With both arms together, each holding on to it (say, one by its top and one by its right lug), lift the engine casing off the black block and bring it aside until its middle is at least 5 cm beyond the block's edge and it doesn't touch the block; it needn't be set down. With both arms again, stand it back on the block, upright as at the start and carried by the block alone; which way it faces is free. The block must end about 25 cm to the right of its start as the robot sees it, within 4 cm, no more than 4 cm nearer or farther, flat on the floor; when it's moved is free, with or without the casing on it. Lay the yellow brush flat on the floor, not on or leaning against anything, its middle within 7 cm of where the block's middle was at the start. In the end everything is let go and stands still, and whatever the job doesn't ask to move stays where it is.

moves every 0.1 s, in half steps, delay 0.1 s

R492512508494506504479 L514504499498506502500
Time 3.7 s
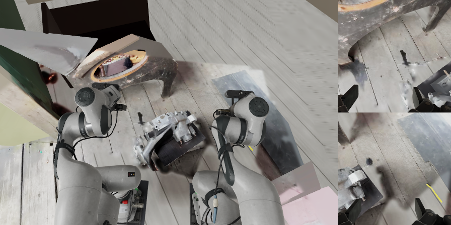C558 R580715379502589546600501494089e559664231 L433715386501589545600503493089e445663236

R483524515490512505479 L528508495496514502500
R472536529483518509481 L546512494492520502500
R470538534481524511491 L552514493492524504500
R468542534479524513500 L556514495490526503500
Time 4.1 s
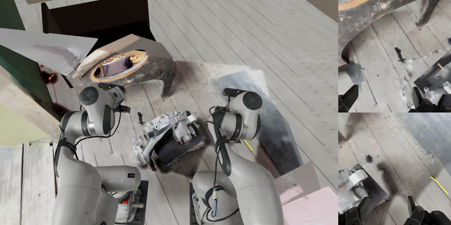C558 R577722382502592538598505483068e559657238 L439717385504591542598504482089e442663237

R466542536479524511500 L554514493490524503500
R466542534479524511500 L554514493490524503500
R466542534479524511500 L554512493492526504500
R468542532479524513500 L556514493492526504500
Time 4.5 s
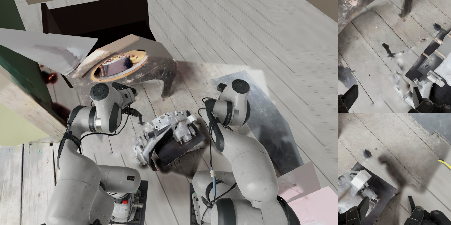C558 R570731389499597523593509464068e559645256 L451720383508593535593506463089e436659240

R468542532479524513500 L554514495490526503500
R466542532479524513500 L556514495490524503500
R466540534479524513500 L554512495490524503500
R466540532477524513500 L554512493492526504500
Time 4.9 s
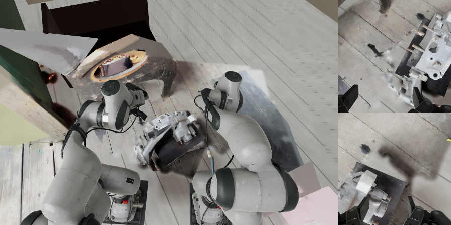C558 R563741395493599509583511446068e560638275 L462723382511596527584505446089e432655246

R466542534477524511500 L554514493492526504500
R466542534479524511500 L554514493490524503500
R466542534479524513500 L554514493490524503500
R470538528481520513500 L550510495492524504500
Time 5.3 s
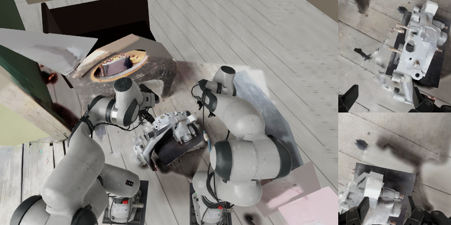C558 R556750401485599495571507430068e561636294 L474726380513597518572504431089e429650253

R474532529483516509500 L542510494494520504500
R479524521488514507500 L532508496494514502500
R485510511494508504500 L518504499496508502500
R489508509496508504500 L514504499496506502500
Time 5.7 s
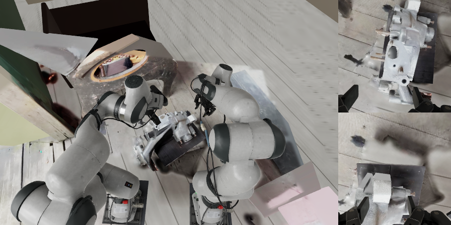C558 R551757406477596486562504422068e562638308 L482728379512598513562502422089e428646260

R489510509494508504500 L516504497496508502500
R487514511492506506500 L518504497496508502500
R491512512494506504500 L514504499498506500500
R491508510496506504500 L512502499498506500500
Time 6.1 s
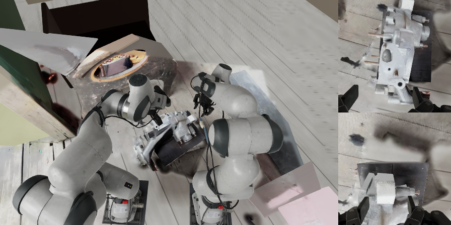C558 R549759408474595483558502419068e562639313 L485729378512599510558501419089e429645263

R492508508496506504500 L514504499498506500500
R491510510494506504500 L514504499496506502500
R494508508496504502500 L512504499
R498502504 L506500500
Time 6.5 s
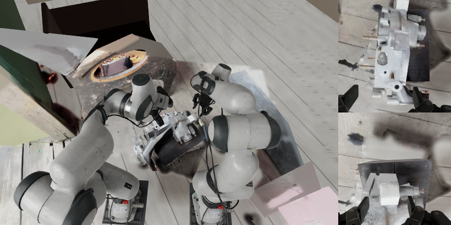C558 R548761409471594481555500416068e562640316 L487730378512599508555500416089e429644265

hold
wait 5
R492522494 L504530500
R487542487 L508556498
R488540491 L510552501
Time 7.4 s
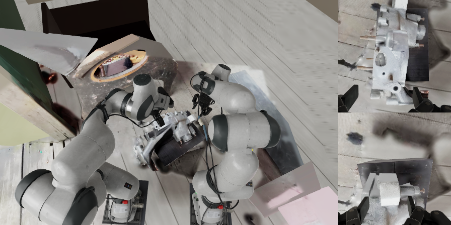C558 R547764408471594481554500416068e562640317 L488733378511599507555500416089e430643266

R492532498 L508538502
R494524500 L506530502
R492532496 L506542502
R492528498 L506536504
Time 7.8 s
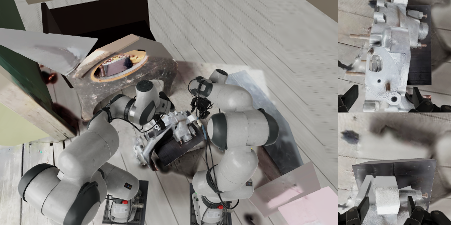C558 R545770407471594481554500416068e562641319 L489742378511599507555500416089e431642269

R494512502 L504516502
R496510502 L502512500
R496512500 L504514500
R496516500 L504518502
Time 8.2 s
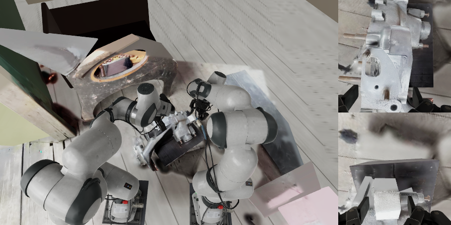C558 R544773406471594481554500416068e562641321 L490746378511599507555500416089e432641272

R496514500 L504518502
R496512502 L502514500
R496512502 L502512500
R496510502 L504510500
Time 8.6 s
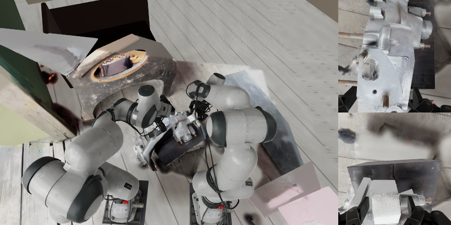C558 R543776406471594481554500416068e562642322 L490749379511599507555500416089e433640273

R498508500500500500460 L502508500502502500460
R498506502500500500460 L502506500502502500460
R500504502500500500460 L500502500500502500460
R500502504500500500460 L500500500500500500460
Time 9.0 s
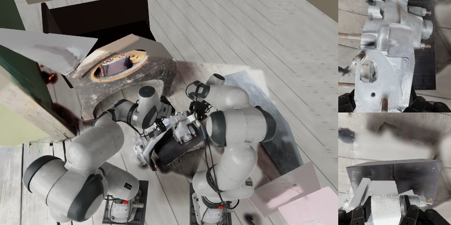C558 R543777406471594481554500416051e562642322 L490750379511599508554500416072e433640274

R500502502500500500460 L500502500500500500460
R500504498500500500460 L502502498500500498460
R500504498500500500460 L502502498500500498460
R500504498500500500460
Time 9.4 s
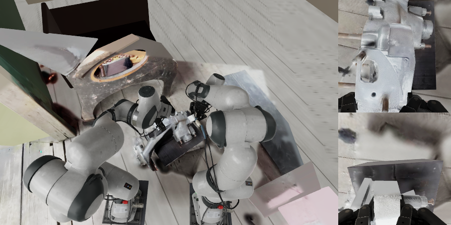C558 R543776406471594481554500416041e562642322 L490750379511599507554500416067e433640274

hold
hold
hold
hold
R500498498 L500496498
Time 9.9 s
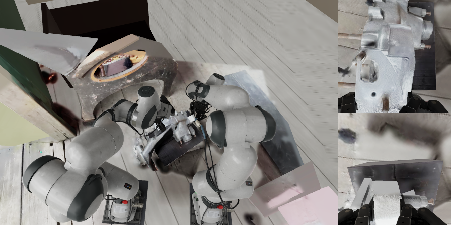C558 R543776406471594481554500416041e562642322 L490750379512599508554500416067e433640274

R500492498 L500490498
R500480498 L500478498
R500468500 L500466498
R496450504 L496448502
R489438509 L492436508
R463450516 L465444514
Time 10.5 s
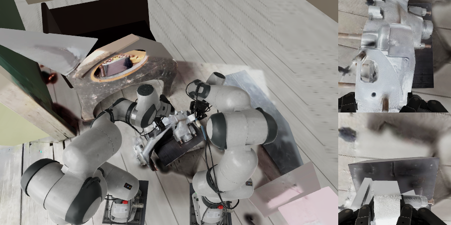C558 R543772405471594481554500416041e561641320 L490746378512599507554499416067e432641272

R439464521 L441460519
R425482524 L427476524
R427486526 L431480524
R441488523 L443482521
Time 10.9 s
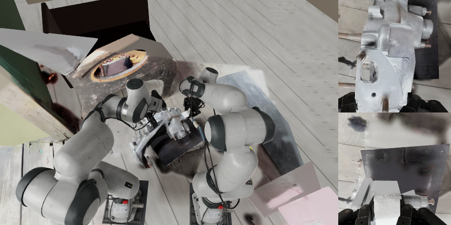C558 R531767408472594481554499416041e559641319 L478741381512599506554499416067e430642268

R437488523 L441480523
R433488522 L435480523
R435488523 L437480523
R435488523 L439480523
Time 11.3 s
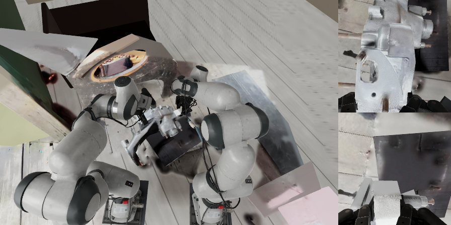C558 R518767412472594481554499416041e557643323 L465742385512599506554499416067e430643268

R435488523 L437478523
R437488523 L439480525
R435488525 L437480525
R439488523 L441480525
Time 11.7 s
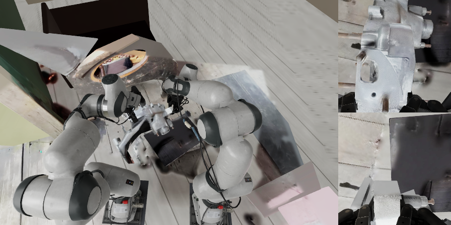C558 R505767415471594481554500416041e554645328 L452742388512599507554499416067e430642268

R441488523 L443478523
R461488516 L463480516
R473488513 L475480515
R473488513 L475480515
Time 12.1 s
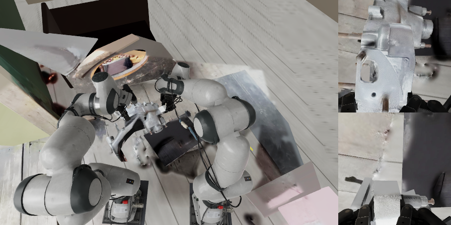C558 R496767418471594481554500416041e551647331 L442742390512599507554499416067e430642270

R465488516 L467480516
R469490514 L471480514
R481488511 L483480513
R483488509 L485478511
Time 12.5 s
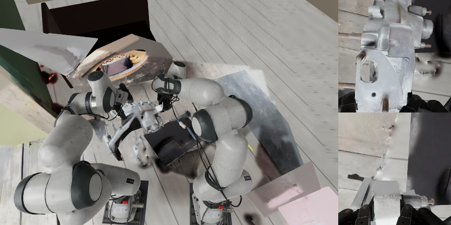C558 R490768419471594481554500416041e550649333 L437742392512599507554499416067e430641272

R481488511 L483478511
R479488509 L481480511
R481490509 L483480511
R485488509 L487480511
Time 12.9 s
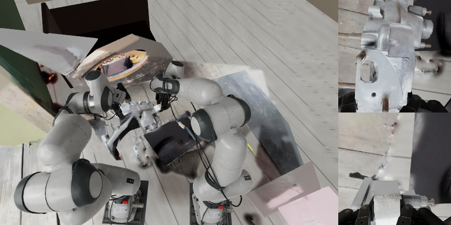C558 R488767420471594481554500416041e549649334 L434742392512599507554499416067e430641273

R492488508 L493478510
R496488506 L498478508
R498488506 L500478506
R498488506 L500480506
R498488506 L500480506
R498488506 L500480506
R498488506 L500480506
R498490504 L500480506
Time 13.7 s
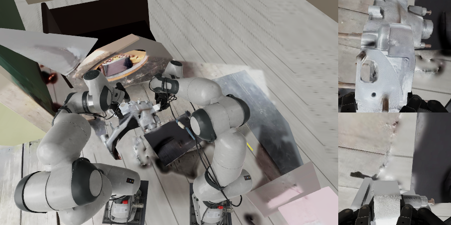C558 R487767421471594481554500416041e549650335 L433741393513599507554499416067e430641273

R498494500 L500484504
L500490502
L500492502
L500492502
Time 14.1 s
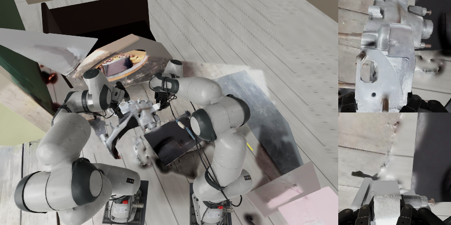C558 R486766421471594481554500416041e549649334 L433740393512599507554499416067e430641273

R514500495 L516492499
R532500492 L532492494
R557500485 L559490487
R567498482 L569490486
R545498488 L547492490
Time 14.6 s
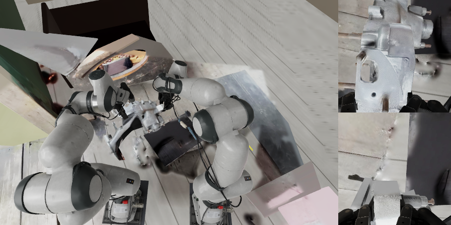C558 R494766419471594481554500416041e551648332 L441740391512599507554499416067e430641271

R543500488 L544492492
R551500487 L551492489
R569498484 L569492486
R571498482 L573492486
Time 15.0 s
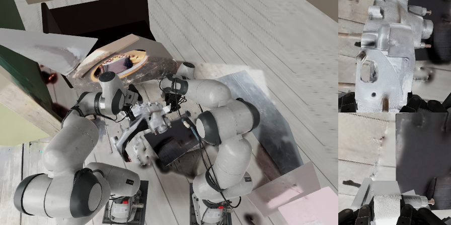C558 R505766416471594481554500416041e554645328 L452740388512599507554499416067e430642269

R563498485 L563492487
R561500483 L563492485
R565498483 L567492486
R567498484 L567492486
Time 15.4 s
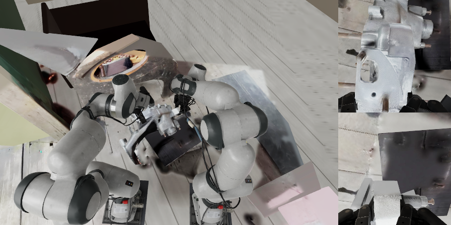C558 R519766413471594481554500416041e557643323 L466740385512599507554499416067e430642268

R563498485 L565492487
R565498483 L567492488
R567498484 L567492488
R565498483 L567492488
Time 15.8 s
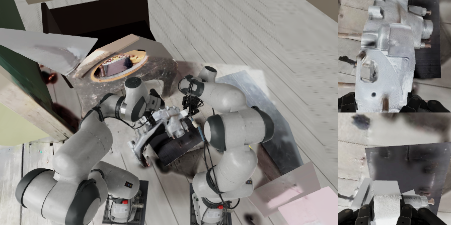C558 R532766409471594481554500416041e560641319 L479740381512599507554500416067e430642268

R567498486 L567492488
R567498486 L567492490
R565498485 L567494490
R557512487 L557506491
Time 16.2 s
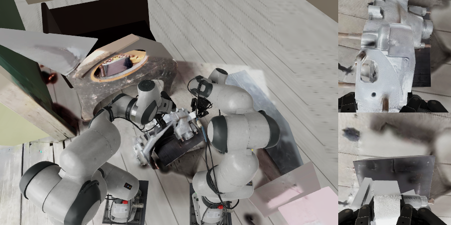C558 R546766406471594481554500416041e562640316 L493740378512599507554500416067e432641271

R538522492 L540516494
R528528493 L528522495
R516526499 L518520501
R508522502 L508516504
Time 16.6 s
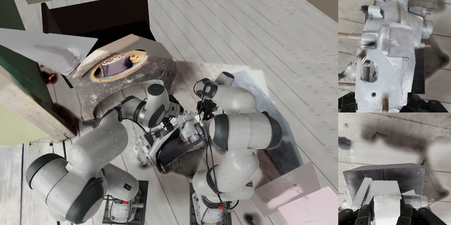C558 R554771403471594481554500416041e563640317 L501744376512599507554499416067e434640274

R500520504 L502514506
R500518502 L502512504
R502508502 L502504504
R502508502 L502502504
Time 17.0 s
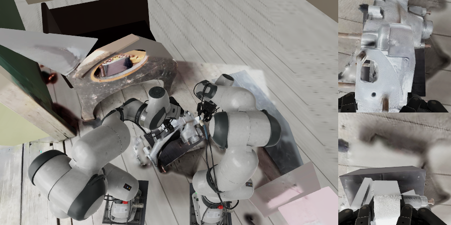C558 R554775403471594481554500416041e564641319 L501748376512599507554499416067e435639276

R502510502 L502506504
R502514502 L502510504
R500512502 L502508504
R500508502 L500506504
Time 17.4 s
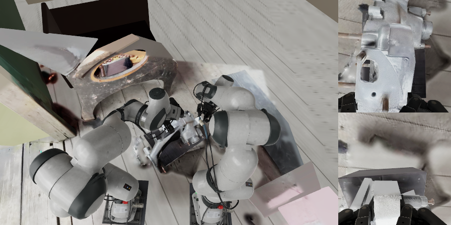C558 R554776403471594481554500416041e564641320 L502750376512599507554499416067e435639277

R500508502 L498506504
R500508502 L498506504
R500508502 L498506504
R500508502 L498506504
R500508502 L498506504
R500508502 L498506504
R500508502 L498506504
R500508502 L498506504
R500506502500500500527 L498506504500500500522
R500506502500500500527 L498504504500500500522
R500506502500500500527 L498504504500500500522
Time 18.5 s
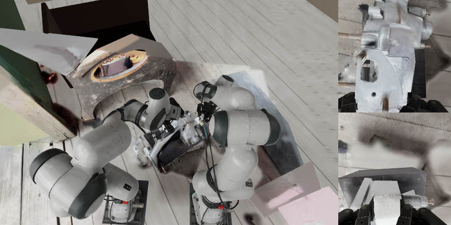C558 R554776403471594482554500416044e564641320 L502750376512599507554500416070e435639277

R500506500500500500521 L496506500500500502516
R508484502500500500513 L492496496500500502507
R514464507 L490480495
R536442504500494500470 L486452493
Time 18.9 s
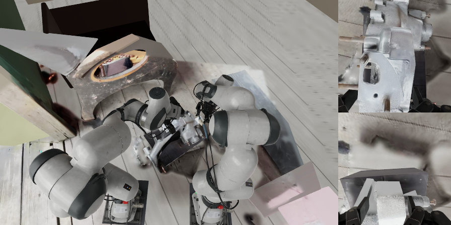C558 R555775405471594482553501415068e564641320 L502748377513599508554500416089e435639276

R554440501500486498470 L482436491
R568462498504476498472 L468452494498506500487
R568484494506468496482 L456476500498510498487
R571500490506466496491 L446520507498516492489
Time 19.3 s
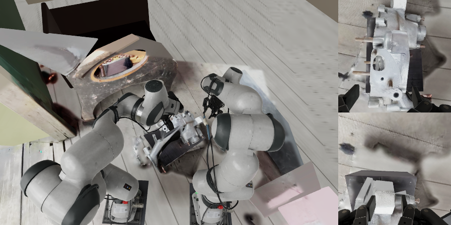C558 R566765406474595482564503423043e565640316 L499736376514599508551500414082e431642270

R573498490506466496500 L445542509501522490500
R575498490508466498500 L445558509501522488500
R573502488508466496500 L447558509501522488500
R540502492504480498500 L468536504500512494500
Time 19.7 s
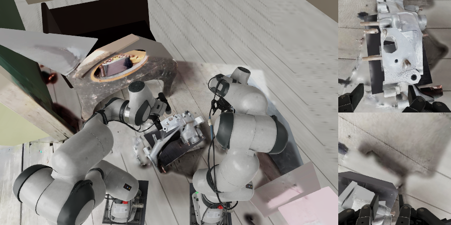C558 R580764405480596482581506442038e567640316 L488742378522597506537497407076e427642270

R539508490504480498500 L468538504498512494500
R551512489506472498500 L460544506500520492500
R547512490504482496500 L462542506498512492500
R543518488504482498500 L470538504500510494500
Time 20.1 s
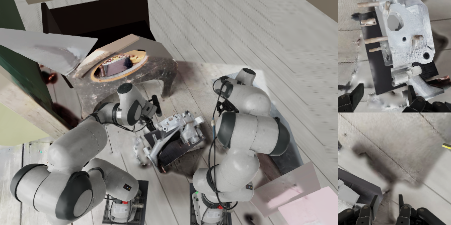C558 R590765403484597483590507457038e568640315 L480749380529596503526495404076e424642273

R551524489506474496500 L474538505500516494500
R557526485504480498500 L466544508498514494500
R553530485504480498500 L468544506498514492500
R549536487504474498500 L476542505500516492500
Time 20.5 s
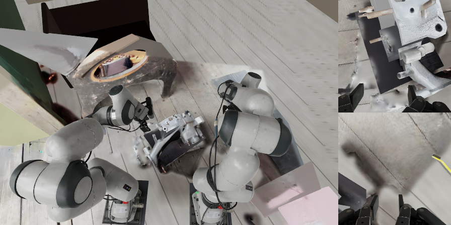C558 R599769401488598485595507471038e570640316 L474755382534594500516495401076e423641278

R553538483504478496500 L470544506500514492500
R553542481506480498500 L472546507500514494500
R551540485506476498500 L474546507498514494500
R549542481504478498500 L472546509498512494500
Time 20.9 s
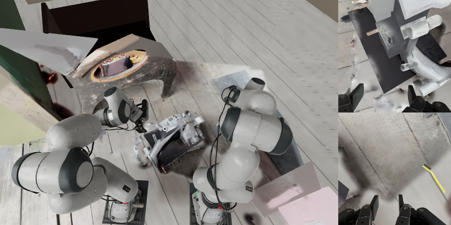C558 R610776398491599487599507488038e573642319 L469763384539592497505495400076e423639285

R553542483504478496500 L474548509500510496500
R551542483506476496500 L476552509500510496500
R549540481506478498500 L474554507498508498500
R551542481506478498500 L478552509498506498500
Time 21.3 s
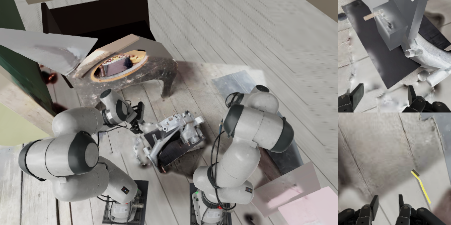C558 R620785395495599490600506505038e576644322 L463772386542591494497495400076e426638296

R551542485506476498500 L479552509500508496500
R547542482506478498500 L478552507500508496500
R549544483506478498500 L478554509498508498500
R547540484506476498500 L483552509498508498500
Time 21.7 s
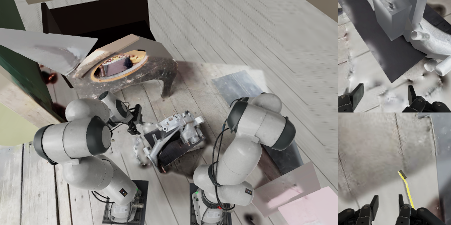C558 R631793392498600494597504522038e581647327 L459781389544589492491496400076e433638309

R545538484504478500500 L482552507498506498500
R524524491502488500500 L490532501
R518518497502492500500 L490524499498502498500
R518518495502488500500 L488524497500504498500
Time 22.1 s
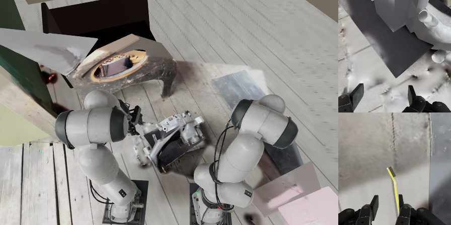C558 R638799390499600496594502534038e585650330 L457788391546589491488496401076e443640321

R525522489502488500500 L486532497
R520518493502492500500 L492526498498502500500
R512512497502494500500 L492520498
R510512497502494500500 L488518495498502500500
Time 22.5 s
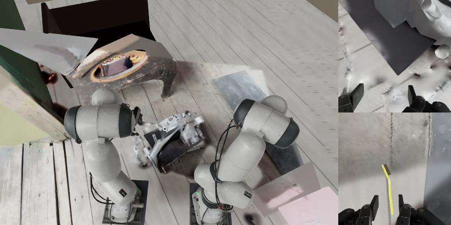C558 R642802389499600498591501540038e588651331 L456792392547588490486496401076e448642325

R512514495502494500500 L492518494
R510512495502494500500 L492518494498502500500
R510512495502494500500 L490518495
R508508496 L490514495
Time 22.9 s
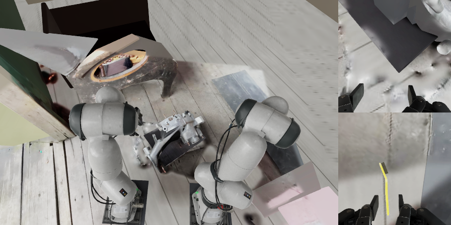C558 R644804388500600499590501544038e590652331 L455794392547588489484497401076e450643328

R504506498 L494510494
L494508492
L495508490
R500504496 L495508490
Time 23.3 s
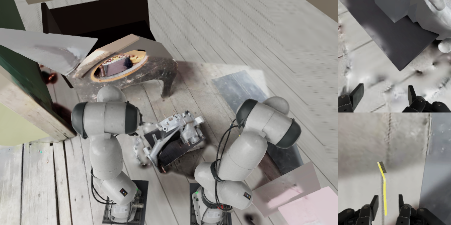C558 R645805388500600500589500545038e591653332 L455795393547588489484497401076e451644330

L495508490
L495508490
L495508490
L496504494
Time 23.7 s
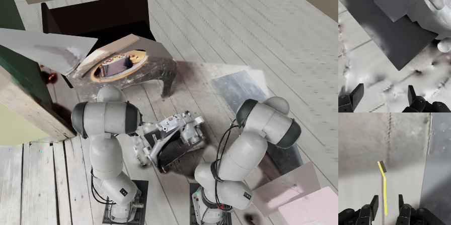C558 R645805387499600500589501545038e591653332 L455796392547588489484496401076e451644330

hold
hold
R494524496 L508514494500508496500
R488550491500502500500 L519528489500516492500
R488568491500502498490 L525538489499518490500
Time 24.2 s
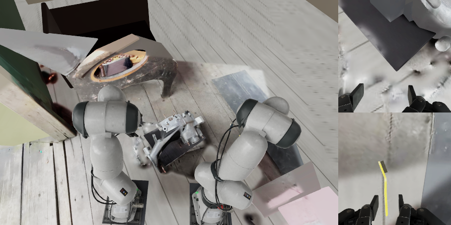C558 R644808387499600500589501545038e592654333 L456797391548587487480497402076e452645332

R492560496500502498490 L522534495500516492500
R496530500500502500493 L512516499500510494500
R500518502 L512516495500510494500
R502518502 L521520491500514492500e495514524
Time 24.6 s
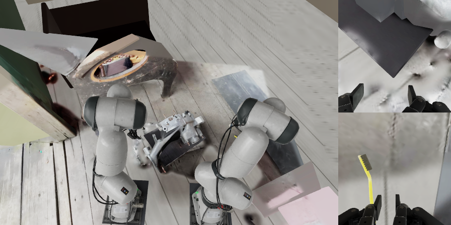C558 R643818386500600499590500544028e595660338 L460803389551584482469498405076e456649339

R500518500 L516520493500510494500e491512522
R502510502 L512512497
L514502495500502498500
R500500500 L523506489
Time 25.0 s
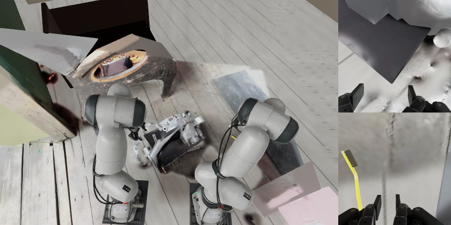C558 R643821386500600499590500544028e596661339 L463806388553582479464500407076e456651342

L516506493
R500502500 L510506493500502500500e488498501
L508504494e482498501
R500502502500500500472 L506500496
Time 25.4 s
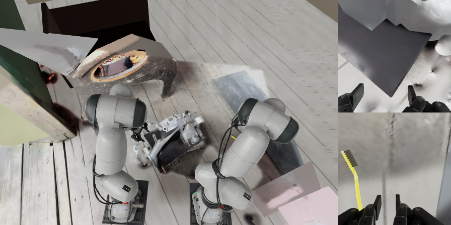C558 R643821386500600499590501544028e597662339 L467807387553582478462500407076e456651342

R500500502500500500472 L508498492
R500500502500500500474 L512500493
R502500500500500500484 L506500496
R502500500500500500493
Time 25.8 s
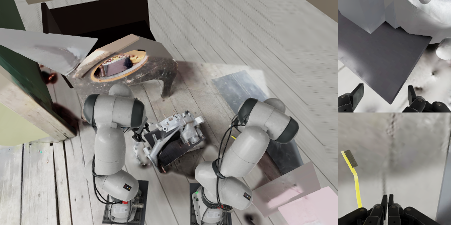C558 R643821386500600499590501544004e597662340 L469807386553582478462500408076e455651342

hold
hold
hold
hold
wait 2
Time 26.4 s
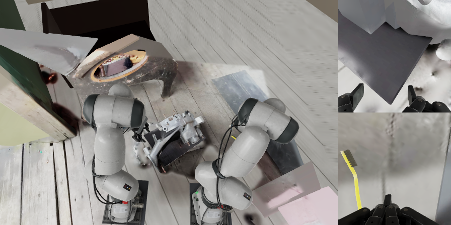C558 R643821386500600499590501544000e597661339 L469807386553582478462500407076e455651341

R494482500500500500538
R490462499500500500538
R464450496500496500535
R444452493500490500526
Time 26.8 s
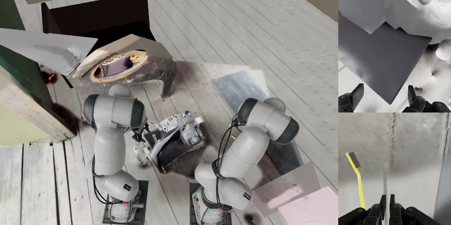C558 R641817386499600500590501544016e595659338 L469807386553582478462500408076e455651341

R442488491498490498518
R460512494500494498509
R476526495
R482518497500496500500
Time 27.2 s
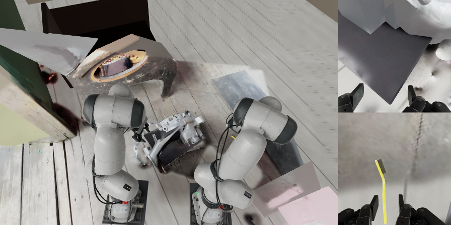C558 R631815385500600499587501550038e590655335 L469807386553582478462500408076e455651341

R488506501
R496508500
R500514498
R502516500
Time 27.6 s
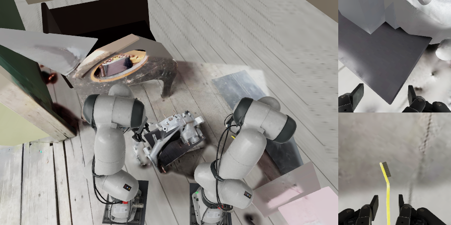C558 R629818385499600499586501551038e590656337 L469807386553582478462500408076e455651341

R502514502
R500510500
R500510500
R500510500
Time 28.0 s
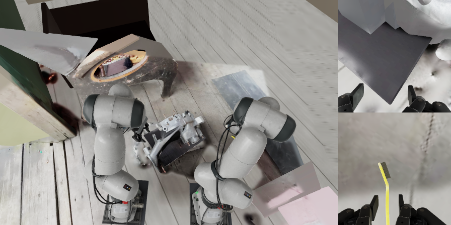C558 R629820385499600499586501551038e591658339 L469807386553582478462500408076e455651341

R502506502500500500462
R500504500500500500462
R500500500500500498465
R500500500500500500474
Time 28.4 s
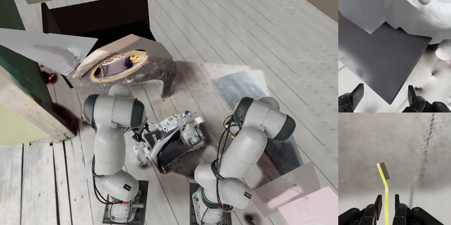C558 R629822385500600499586501551021e592659339 L469807386553582478462500408076e455651341

R500500500500502500483
R500500498500502500493
R500500500500500500495
R498500500500500500495
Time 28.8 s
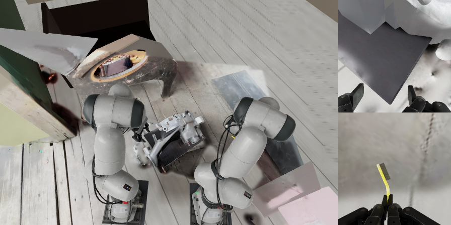C558 R630822385500600499586501551005e592659339 L469807386553582478462500408076e455651341

R498500500500500500495
R500474500
R500448498
R490410497
R478396497
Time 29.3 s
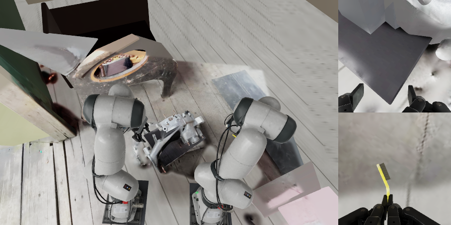C558 R630815386500600500586501551005e589655335 L469807386553582478462500408076e455651341

R458402504
R444412505
R438418507
R438416505
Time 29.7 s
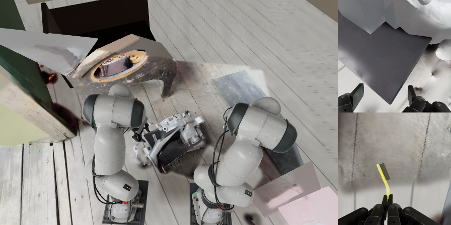C558 R621795388499600500586501551005e578644321 L469807386553582478462500408076e455651341

R440416505
R438418507
R437418509
R438416507
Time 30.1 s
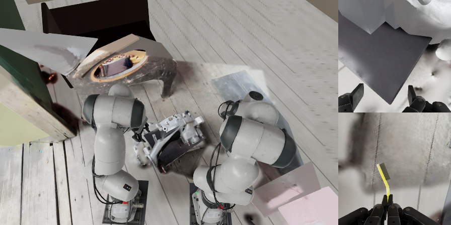C558 R608777390499600500586501551005e569638306 L469807386553582478462500408076e455651341

R438416507
R437416509
R439418509
R440418507
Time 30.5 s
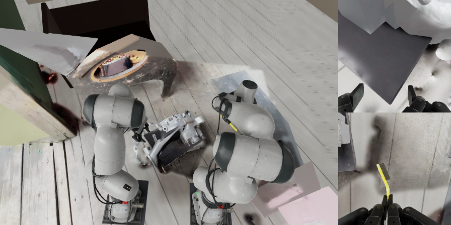C558 R595760393500600500586500551005e562636293 L469807386553582478462500408076e455651341

R437418509
R437416509
R439418509
R439418509
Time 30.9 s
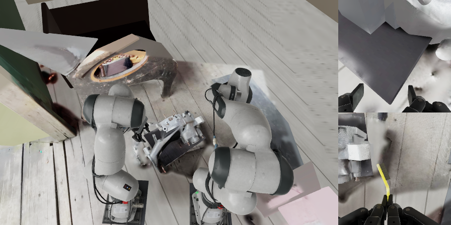C558 R582742395500600500586500551005e559637284 L469807386553582478462500408076e455651341

R437418509
R437418509
R439418509
R441416509
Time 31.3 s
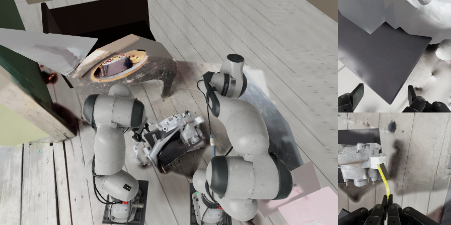C558 R568725398500600500586500551005e557637280 L469807386553582478462500408076e455651341

R466450504
R492486500
R508510498
R504504500
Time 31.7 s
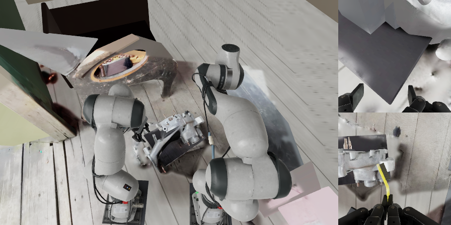C558 R562717399500600499586501551005e557637280 L469807386553582478462500408076e455651341

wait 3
L502500498
L504500498
L508500496
L510500499
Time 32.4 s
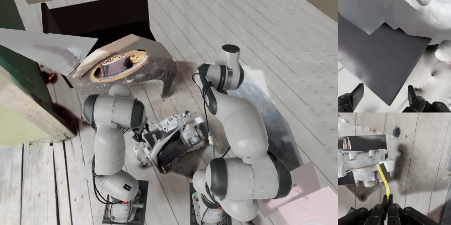C558 R562717399500600499586501551005e557637280 L469807385553582478462499408076e455650341

L510502499
L512502497e486496499
L518500497e484496499
L518494497
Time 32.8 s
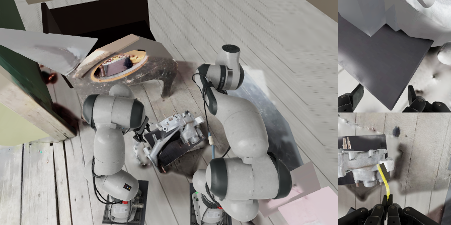C558 R563717399500600499586501551005e557637280 L470807385552582478462500407076e454650341

L526494495
L536494496
L542496494
L546494496
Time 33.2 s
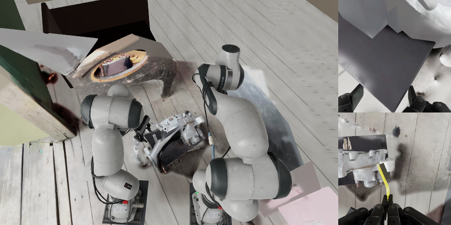C558 R563717399500600499586501551005e557637280 L472807386552583479462500407076e453650340

L546494496
L544494498
L552492499498502496500e496498498
L550492501e494498498
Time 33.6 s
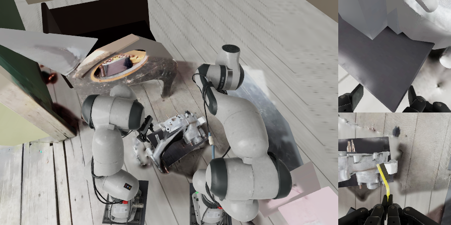C558 R563717399500600499586501551005e557637280 L477806385552583478462499408076e454649339

L540494502
L534492502
L538486504
L542484504
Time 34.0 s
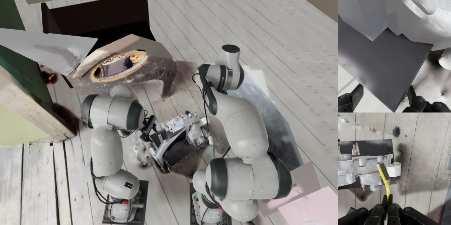C558 R563717399500600499586501551005e557637280 L481806385551583477461499408076e454649339

L544486504
L546488502
L552488505
L550490503
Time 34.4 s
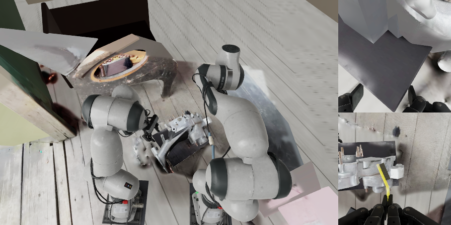C558 R563717399500600499586501551005e557637280 L486804386551583477461499408076e455649338

L542494502500502496500
L540494502e498500502
L544492502e496500500
L544492500
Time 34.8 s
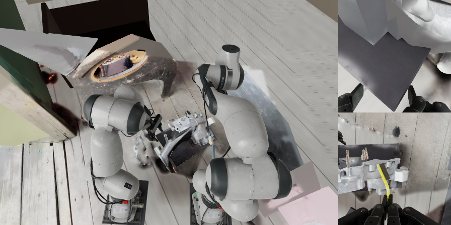C558 R563717399500600499586501551005e557637280 L491804386551583477460500408076e456648337

L546490500
L554492501
L548492501
L552494501
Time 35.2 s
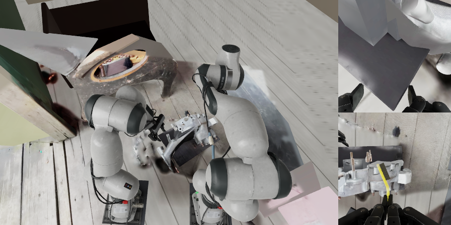C558 R563717399500600499586501551005e557637280 L494803386551583477460500409076e457648337

L556494501e504504504
L548494501e502504506
L536492502e500502504
L542490504
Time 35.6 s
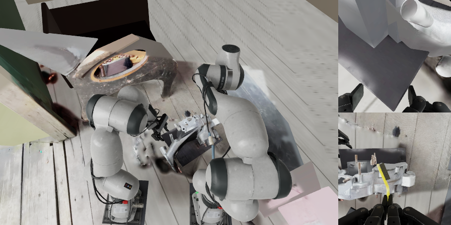C558 R563717399500600499586501551005e557637280 L500802386551583477460500409076e458648337

L544490502498502498500
L544490502
L544492500
L544494500
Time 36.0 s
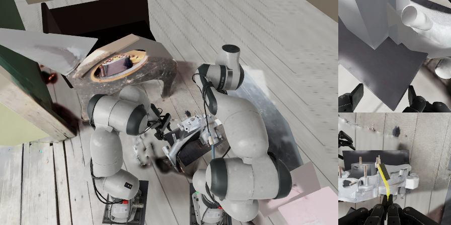C558 R563717399500600499586501551005e557637280 L505801387551583477459500409076e458648337

L544494500
L544494500
L544496500
L542494502
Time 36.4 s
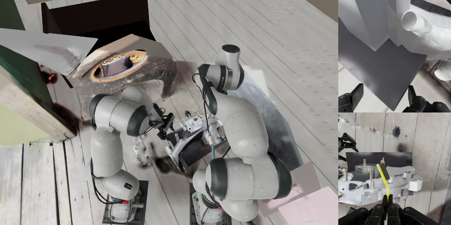C558 R563717399500600499586501551005e557637280 L510800387551583476459500409076e459649336

L540492502
L542494502
L540490504500502496500
L540488504
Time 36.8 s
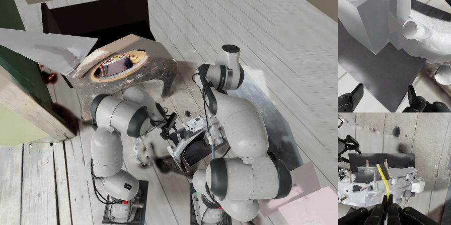C558 R563717399500600499586501551005e557637280 L514799387551583476458500409076e460649336

L538488506
L540488504
L548490505
L552492505
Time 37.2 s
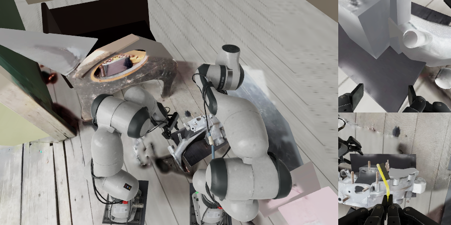C558 R563717399500600499586501551005e557637280 L518798387551582476457500410076e461649336

L532504502
L518506501
L518500503
L516502501
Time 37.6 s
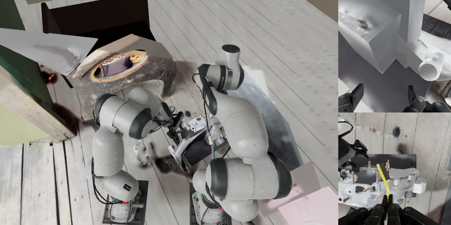C558 R563717399500600499586501551005e557637280 L525797387552582476457500410076e463649336

L514504503
L518504503
L516504501
L514504501
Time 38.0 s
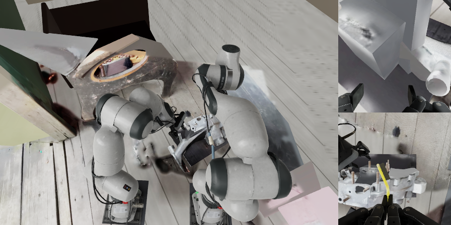C558 R563717399500600499586501551005e557637280 L528797387552582476457500410076e464650336

L514502501498500500500
L512502503
L506502502
hold
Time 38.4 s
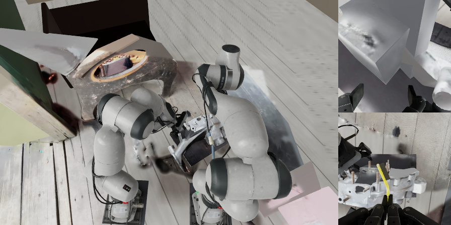C558 R563717399500600499586501551005e557637280 L530797387552582475457500410076e465650336

hold
hold
L500500500
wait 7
L504502500
L506506498
L508510498
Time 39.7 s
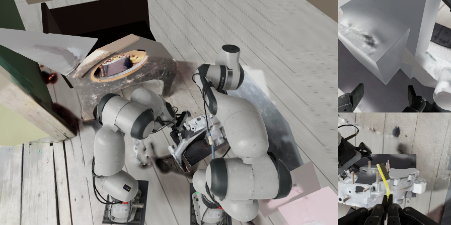C558 R563717399500600499586501551005e557637280 L530797387552582475457499410076e465650337

L508510498
L510512499
L510516497
L512522495
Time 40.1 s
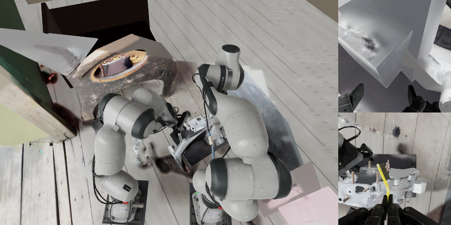C558 R563717399500600499586501551005e557637280 L531798387552581475457500410076e466651337

L514526495e515514513
L514528495
L500500500500500500500
L500500500
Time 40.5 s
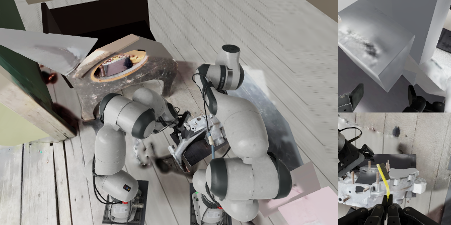C558 R563717399500600499586501551005e557637280 L533798386553581475457500410076e466651338

L492494502
L492494502
L494494500
L498498496
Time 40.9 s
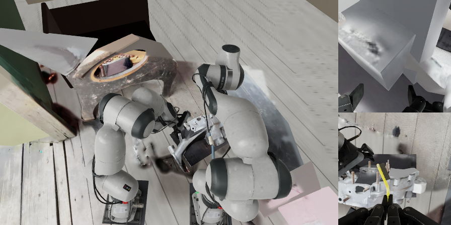C558 R563717399500600499586501551005e557637280 L532797387553581475457500410076e466651337

hold
hold
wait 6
L490492507
L479486511
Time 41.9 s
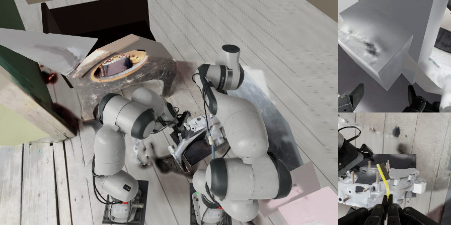C558 R563717399500600499586501551005e557637280 L532797387553581475458500409076e465651337

L457482518
L443486523
L435492517
L436496507500504500500
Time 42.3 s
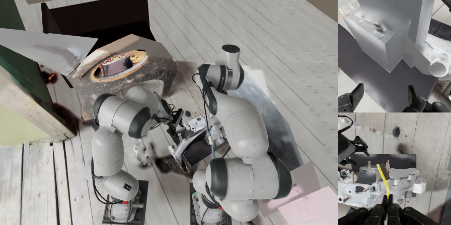C558 R563717399500600499586501551005e557637280 L523794391553581475458500409076e462649336

L436500495
L434502495500504502500
L450524493
L470540496
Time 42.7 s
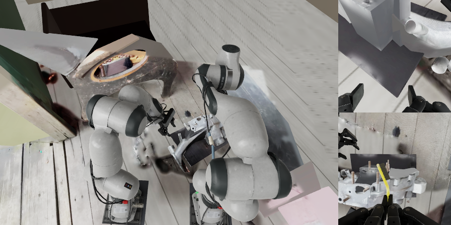C558 R563717399500600499586501551005e557637280 L509795391552582475456500410076e458648336

L488538499
L502530502
L510522501
L512526497
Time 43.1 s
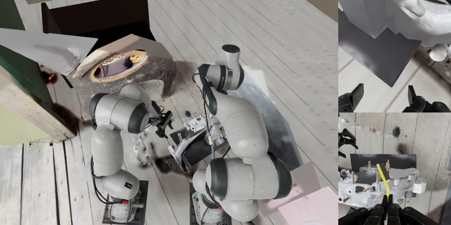C558 R563717399500600499586501551005e557637280 L507801390552582474456500410076e459650339

L510524499
L508516500
L506512500
L508508498
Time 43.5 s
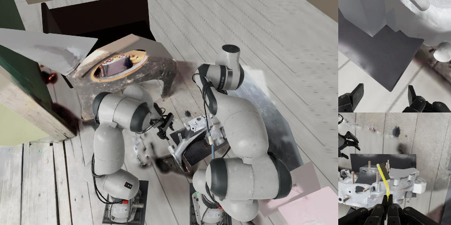C558 R563717399500600499586501551005e557637280 L509805389552582474456500410076e460652342

L512506497
L516506497
L512506497
L506504498e492502508
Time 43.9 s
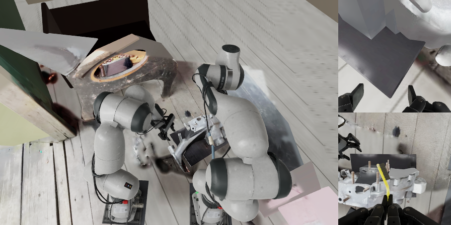C558 R563717399500600499586501551005e557637280 L511806388552582474455500410076e461653342

Le490502507
hold
hold
hold
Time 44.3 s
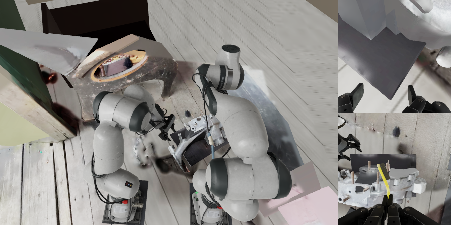C558 R563717399500600499586501551005e557637280 L511806388552582474456500410076e460653343

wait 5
L504500500
L506502498
L510504497
L510506497
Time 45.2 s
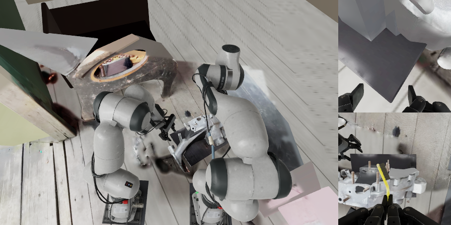C558 R563717399500600499586501551005e557637280 L512806388552582474455500411076e460653343

L512506497
L512506497
L516506497
L522504495
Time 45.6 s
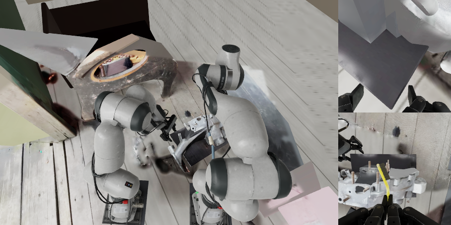C558 R563717399500600499586501551005e557637280 L514807387552582474456500410076e461654344

L528504493
L535504490
L538500492
L542496494
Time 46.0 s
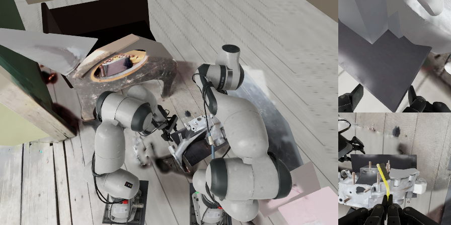C558 R563717399500600499586501551005e557637280 L516808388551582475456500410076e462654344

L540496494
L550496493
L554498493
L563494491e514506501
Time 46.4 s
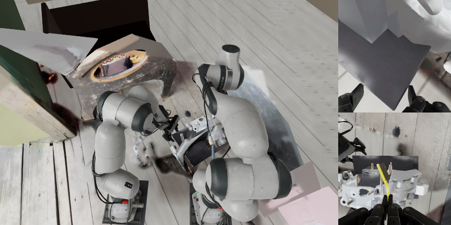C558 R563717399500600499586501551005e557637280 L518808387551582474455499410076e463655344

L565498491
L542496494
L528496497
L532496498
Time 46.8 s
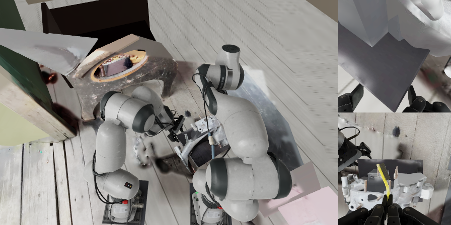C558 R563717399500600499586501551005e557637280 L526807386551582474455500411076e465655344

L542496496
L540492498
L532486498e504498494
L538488498
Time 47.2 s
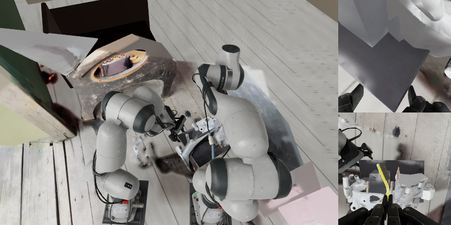C558 R563717399500600499586501551005e557637280 L528807386551582474455499411076e465656344

L534490496
L532496496
L530498496
L532498496
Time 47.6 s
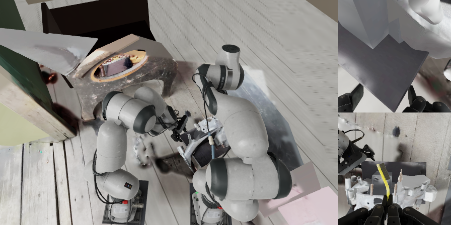C558 R563717399500600499586501551005e557637280 L531807386551582474455499411076e466656344

L530494496e510502499
L530494496
L524494497e508502498
L524496497
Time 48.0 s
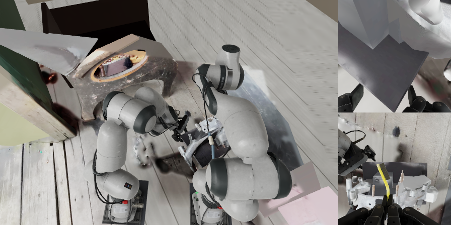C558 R563717399500600499586501551005e557637280 L532807386551582474455499411076e467656344

L520494497
L500500500500500500500
hold
hold
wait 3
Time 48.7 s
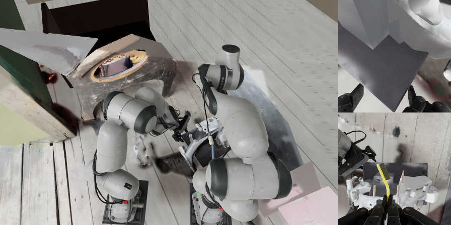C558 R563717399500600499586501551005e557637280 L533806386551582474455499411076e467656344

hold
hold
R478510501500496500495 L475492511
R458520504500494500495 L451486523
R440528505502492500495 L431476522500500500513
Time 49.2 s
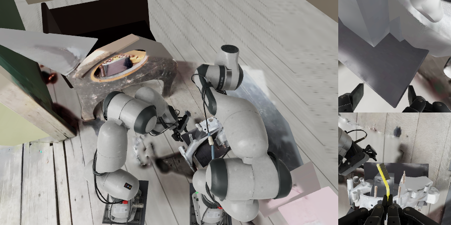C558 R560718399500600499585501552005e557637280 L530806388551582475456500410076e466655344

R442530507500492500495 L431474514500500500513
R440530505500492500495 L435474511500502500511
R460520506 L460484506
R462524504500496500495 L456480502
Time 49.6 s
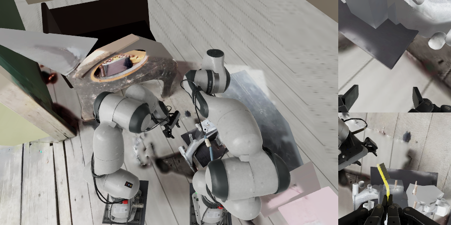C558 R548724399500600499582500557005e556637281 L517801392551582475455500410089e460652341

R454530502500494500495 L446476495
R436540503500490500495 L428466494
R460526504 L452476495
R470526500500496500495 L458482494
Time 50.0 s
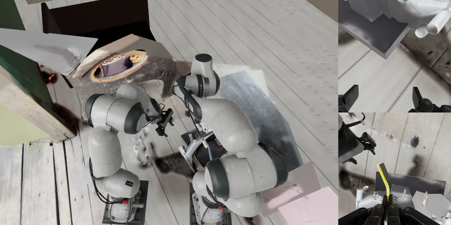C558 R538730399500600499579500561005e556637284 L506796392551582474455500411089e455648337

R460536498500492500495 L452480493
R442550495500490500495 L428466492
R466532500 L452474491
R474530499500494502495 L458480492
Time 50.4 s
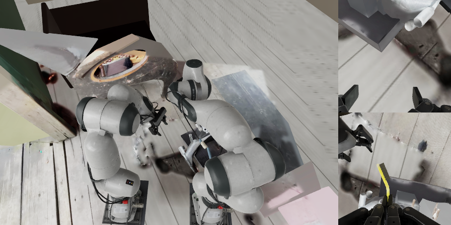C558 R529737399501600499576500566005e555637286 L496791391551582474455500411089e451645332

R466542492500492500495 L450480491
R454560490502490500495 L428468492
R472540497502494500495 L452474491
R482536495500494500495 L458480492
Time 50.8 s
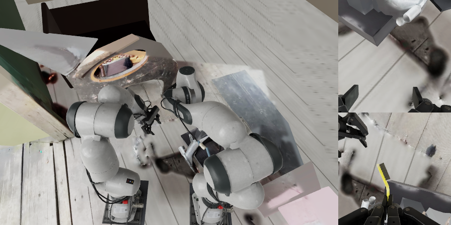C558 R522746397500600500572500570005e555637289 L485786390551582474455500410089e447642327

R477546489500492500495 L450480493
R467564484500490500495 L428468490
R480542491 L452476491
R484538493500494500495 L460480492
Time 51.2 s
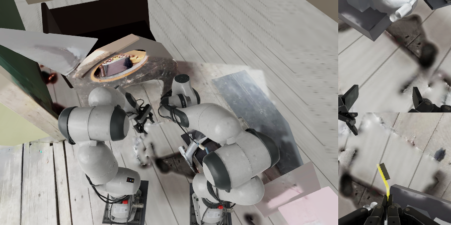C558 R517755394500600500568500574005e554637293 L474781389551582474455500410089e443640322

R483548489500492500495 L450478493
R475570481500490500495 L428466492
R486544491502494500495 L452476491
R486538491502494500495 L460482492
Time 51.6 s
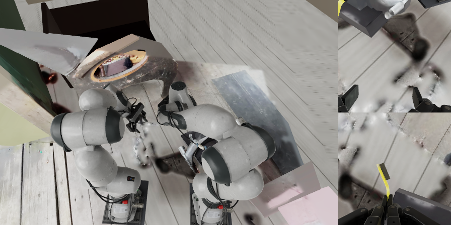C558 R514766391500600499563501577005e553637298 L464776388551582475455500410089e440639317

R485548487500492498495 L450480493
R477570479500490498495 L428468492
R484546491 L452476493
R486540493502496500495 L470486494
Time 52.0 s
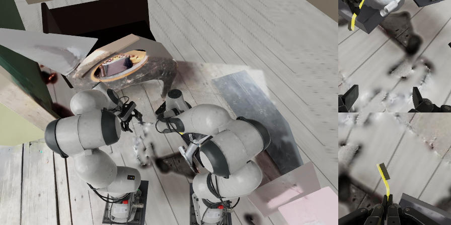C558 R510776387500600499559500581005e552638304 L453771387551582475455500410089e438638314

R485550487500492500495 L470488496
R479574481500490500495 L456480496
R488546493 L472484495
R494538500 L484492495
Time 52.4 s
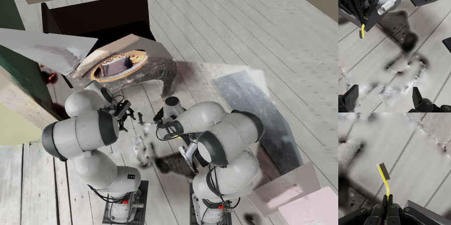C558 R507787384500600499554500584005e551640313 L447768387551582474455500411089e437638312

R496550500 L484496497
R492578496500498500495 L476492497
R494552502 L484492497
R498540506 L496496498
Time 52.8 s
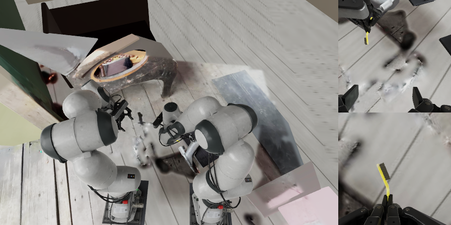C558 R506798383500600499554500584005e550643323 L444767386551582474455500411089e436638312

R500548504
R498572498
R498552506
R497532510
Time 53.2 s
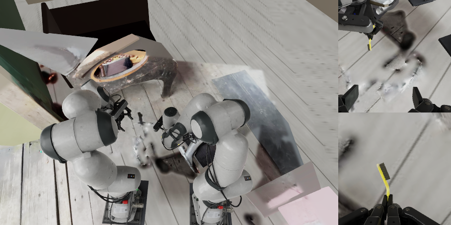C558 R506809383500600499554500584005e548649333 L443766386551582474455500411089e436638311

R498528504
R498538500
R500532504
R500514506
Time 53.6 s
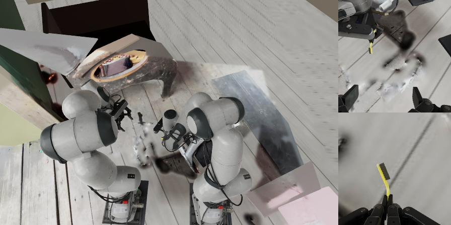C558 R506815383501600499554500584005e546653338 L443766386551582474455500411089e436638311

R498510502
R498514502
R498520502
R498520504
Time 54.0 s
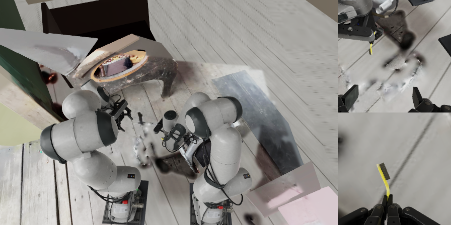C558 R506818383501600500554500584005e545654340 L443766386551582474455500411089e436638311

R498512504
R500510502
R498510502
R498510502
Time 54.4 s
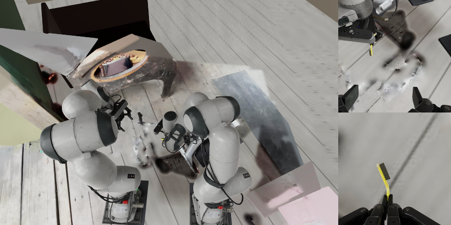C558 R506820384501600500554500584005e543656342 L443766386551582474455500411089e436638311

R498506502
hold
hold
hold
R500500502500500502525
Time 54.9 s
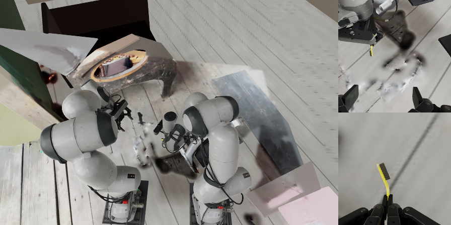C558 R506821384501600500554500584005e543657342 L443766386551582474455500411089e436638311

R500500502500500502525
R500500500500500500524
R498500498500500500515
R498480498500500500506
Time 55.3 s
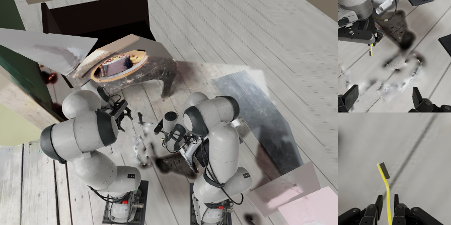C558 R506821384500600500554500584027e544656342 L443766386551582474455500411089e436638311

R502458500
R504428498
R502414496
R500410494
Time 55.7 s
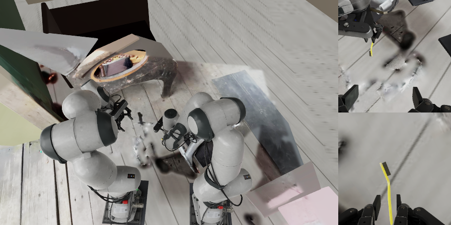C558 R506811384500600501554499584030e547651335 L443766386551582474455500411089e436638311

R500412494
R500414494
R502414496
R502450496
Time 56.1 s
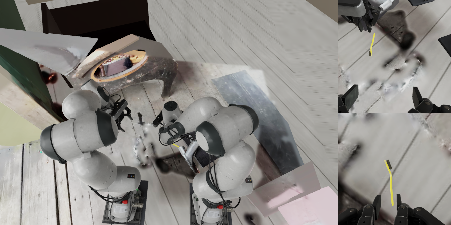C558 R506792384500600501554499584030e551642320 L443766386551582474455500411089e436638311

R500486494
R500510496
R500504502
hold
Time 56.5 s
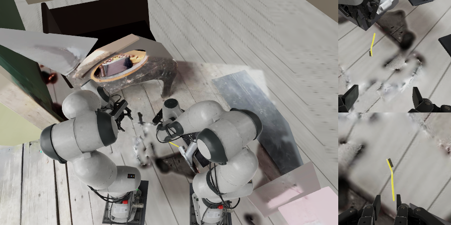C558 R506788384500600500554500584030e551640314 L443766386551582474455500411089e436638311

hold
hold
hold
hold
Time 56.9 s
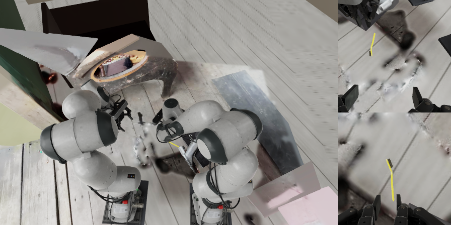C558 R506788384500600500554500584030e551640314 L443766386551582474455500411089e436638311

hold
hold
hold
hold
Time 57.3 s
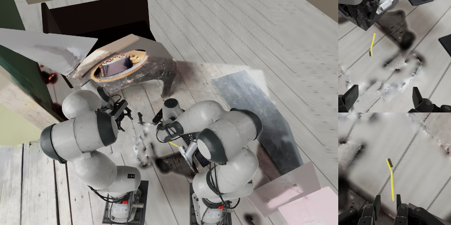C558 R506788384500600500554500584030e551640314 L443766386551582474455500411089e436638311

hold
hold
hold
hold
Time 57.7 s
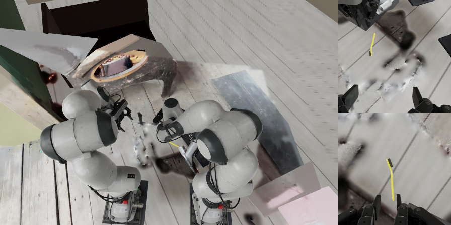C558 R506788384500600500554500584030e551640314 L443766386551582474455500411089e436638311

done
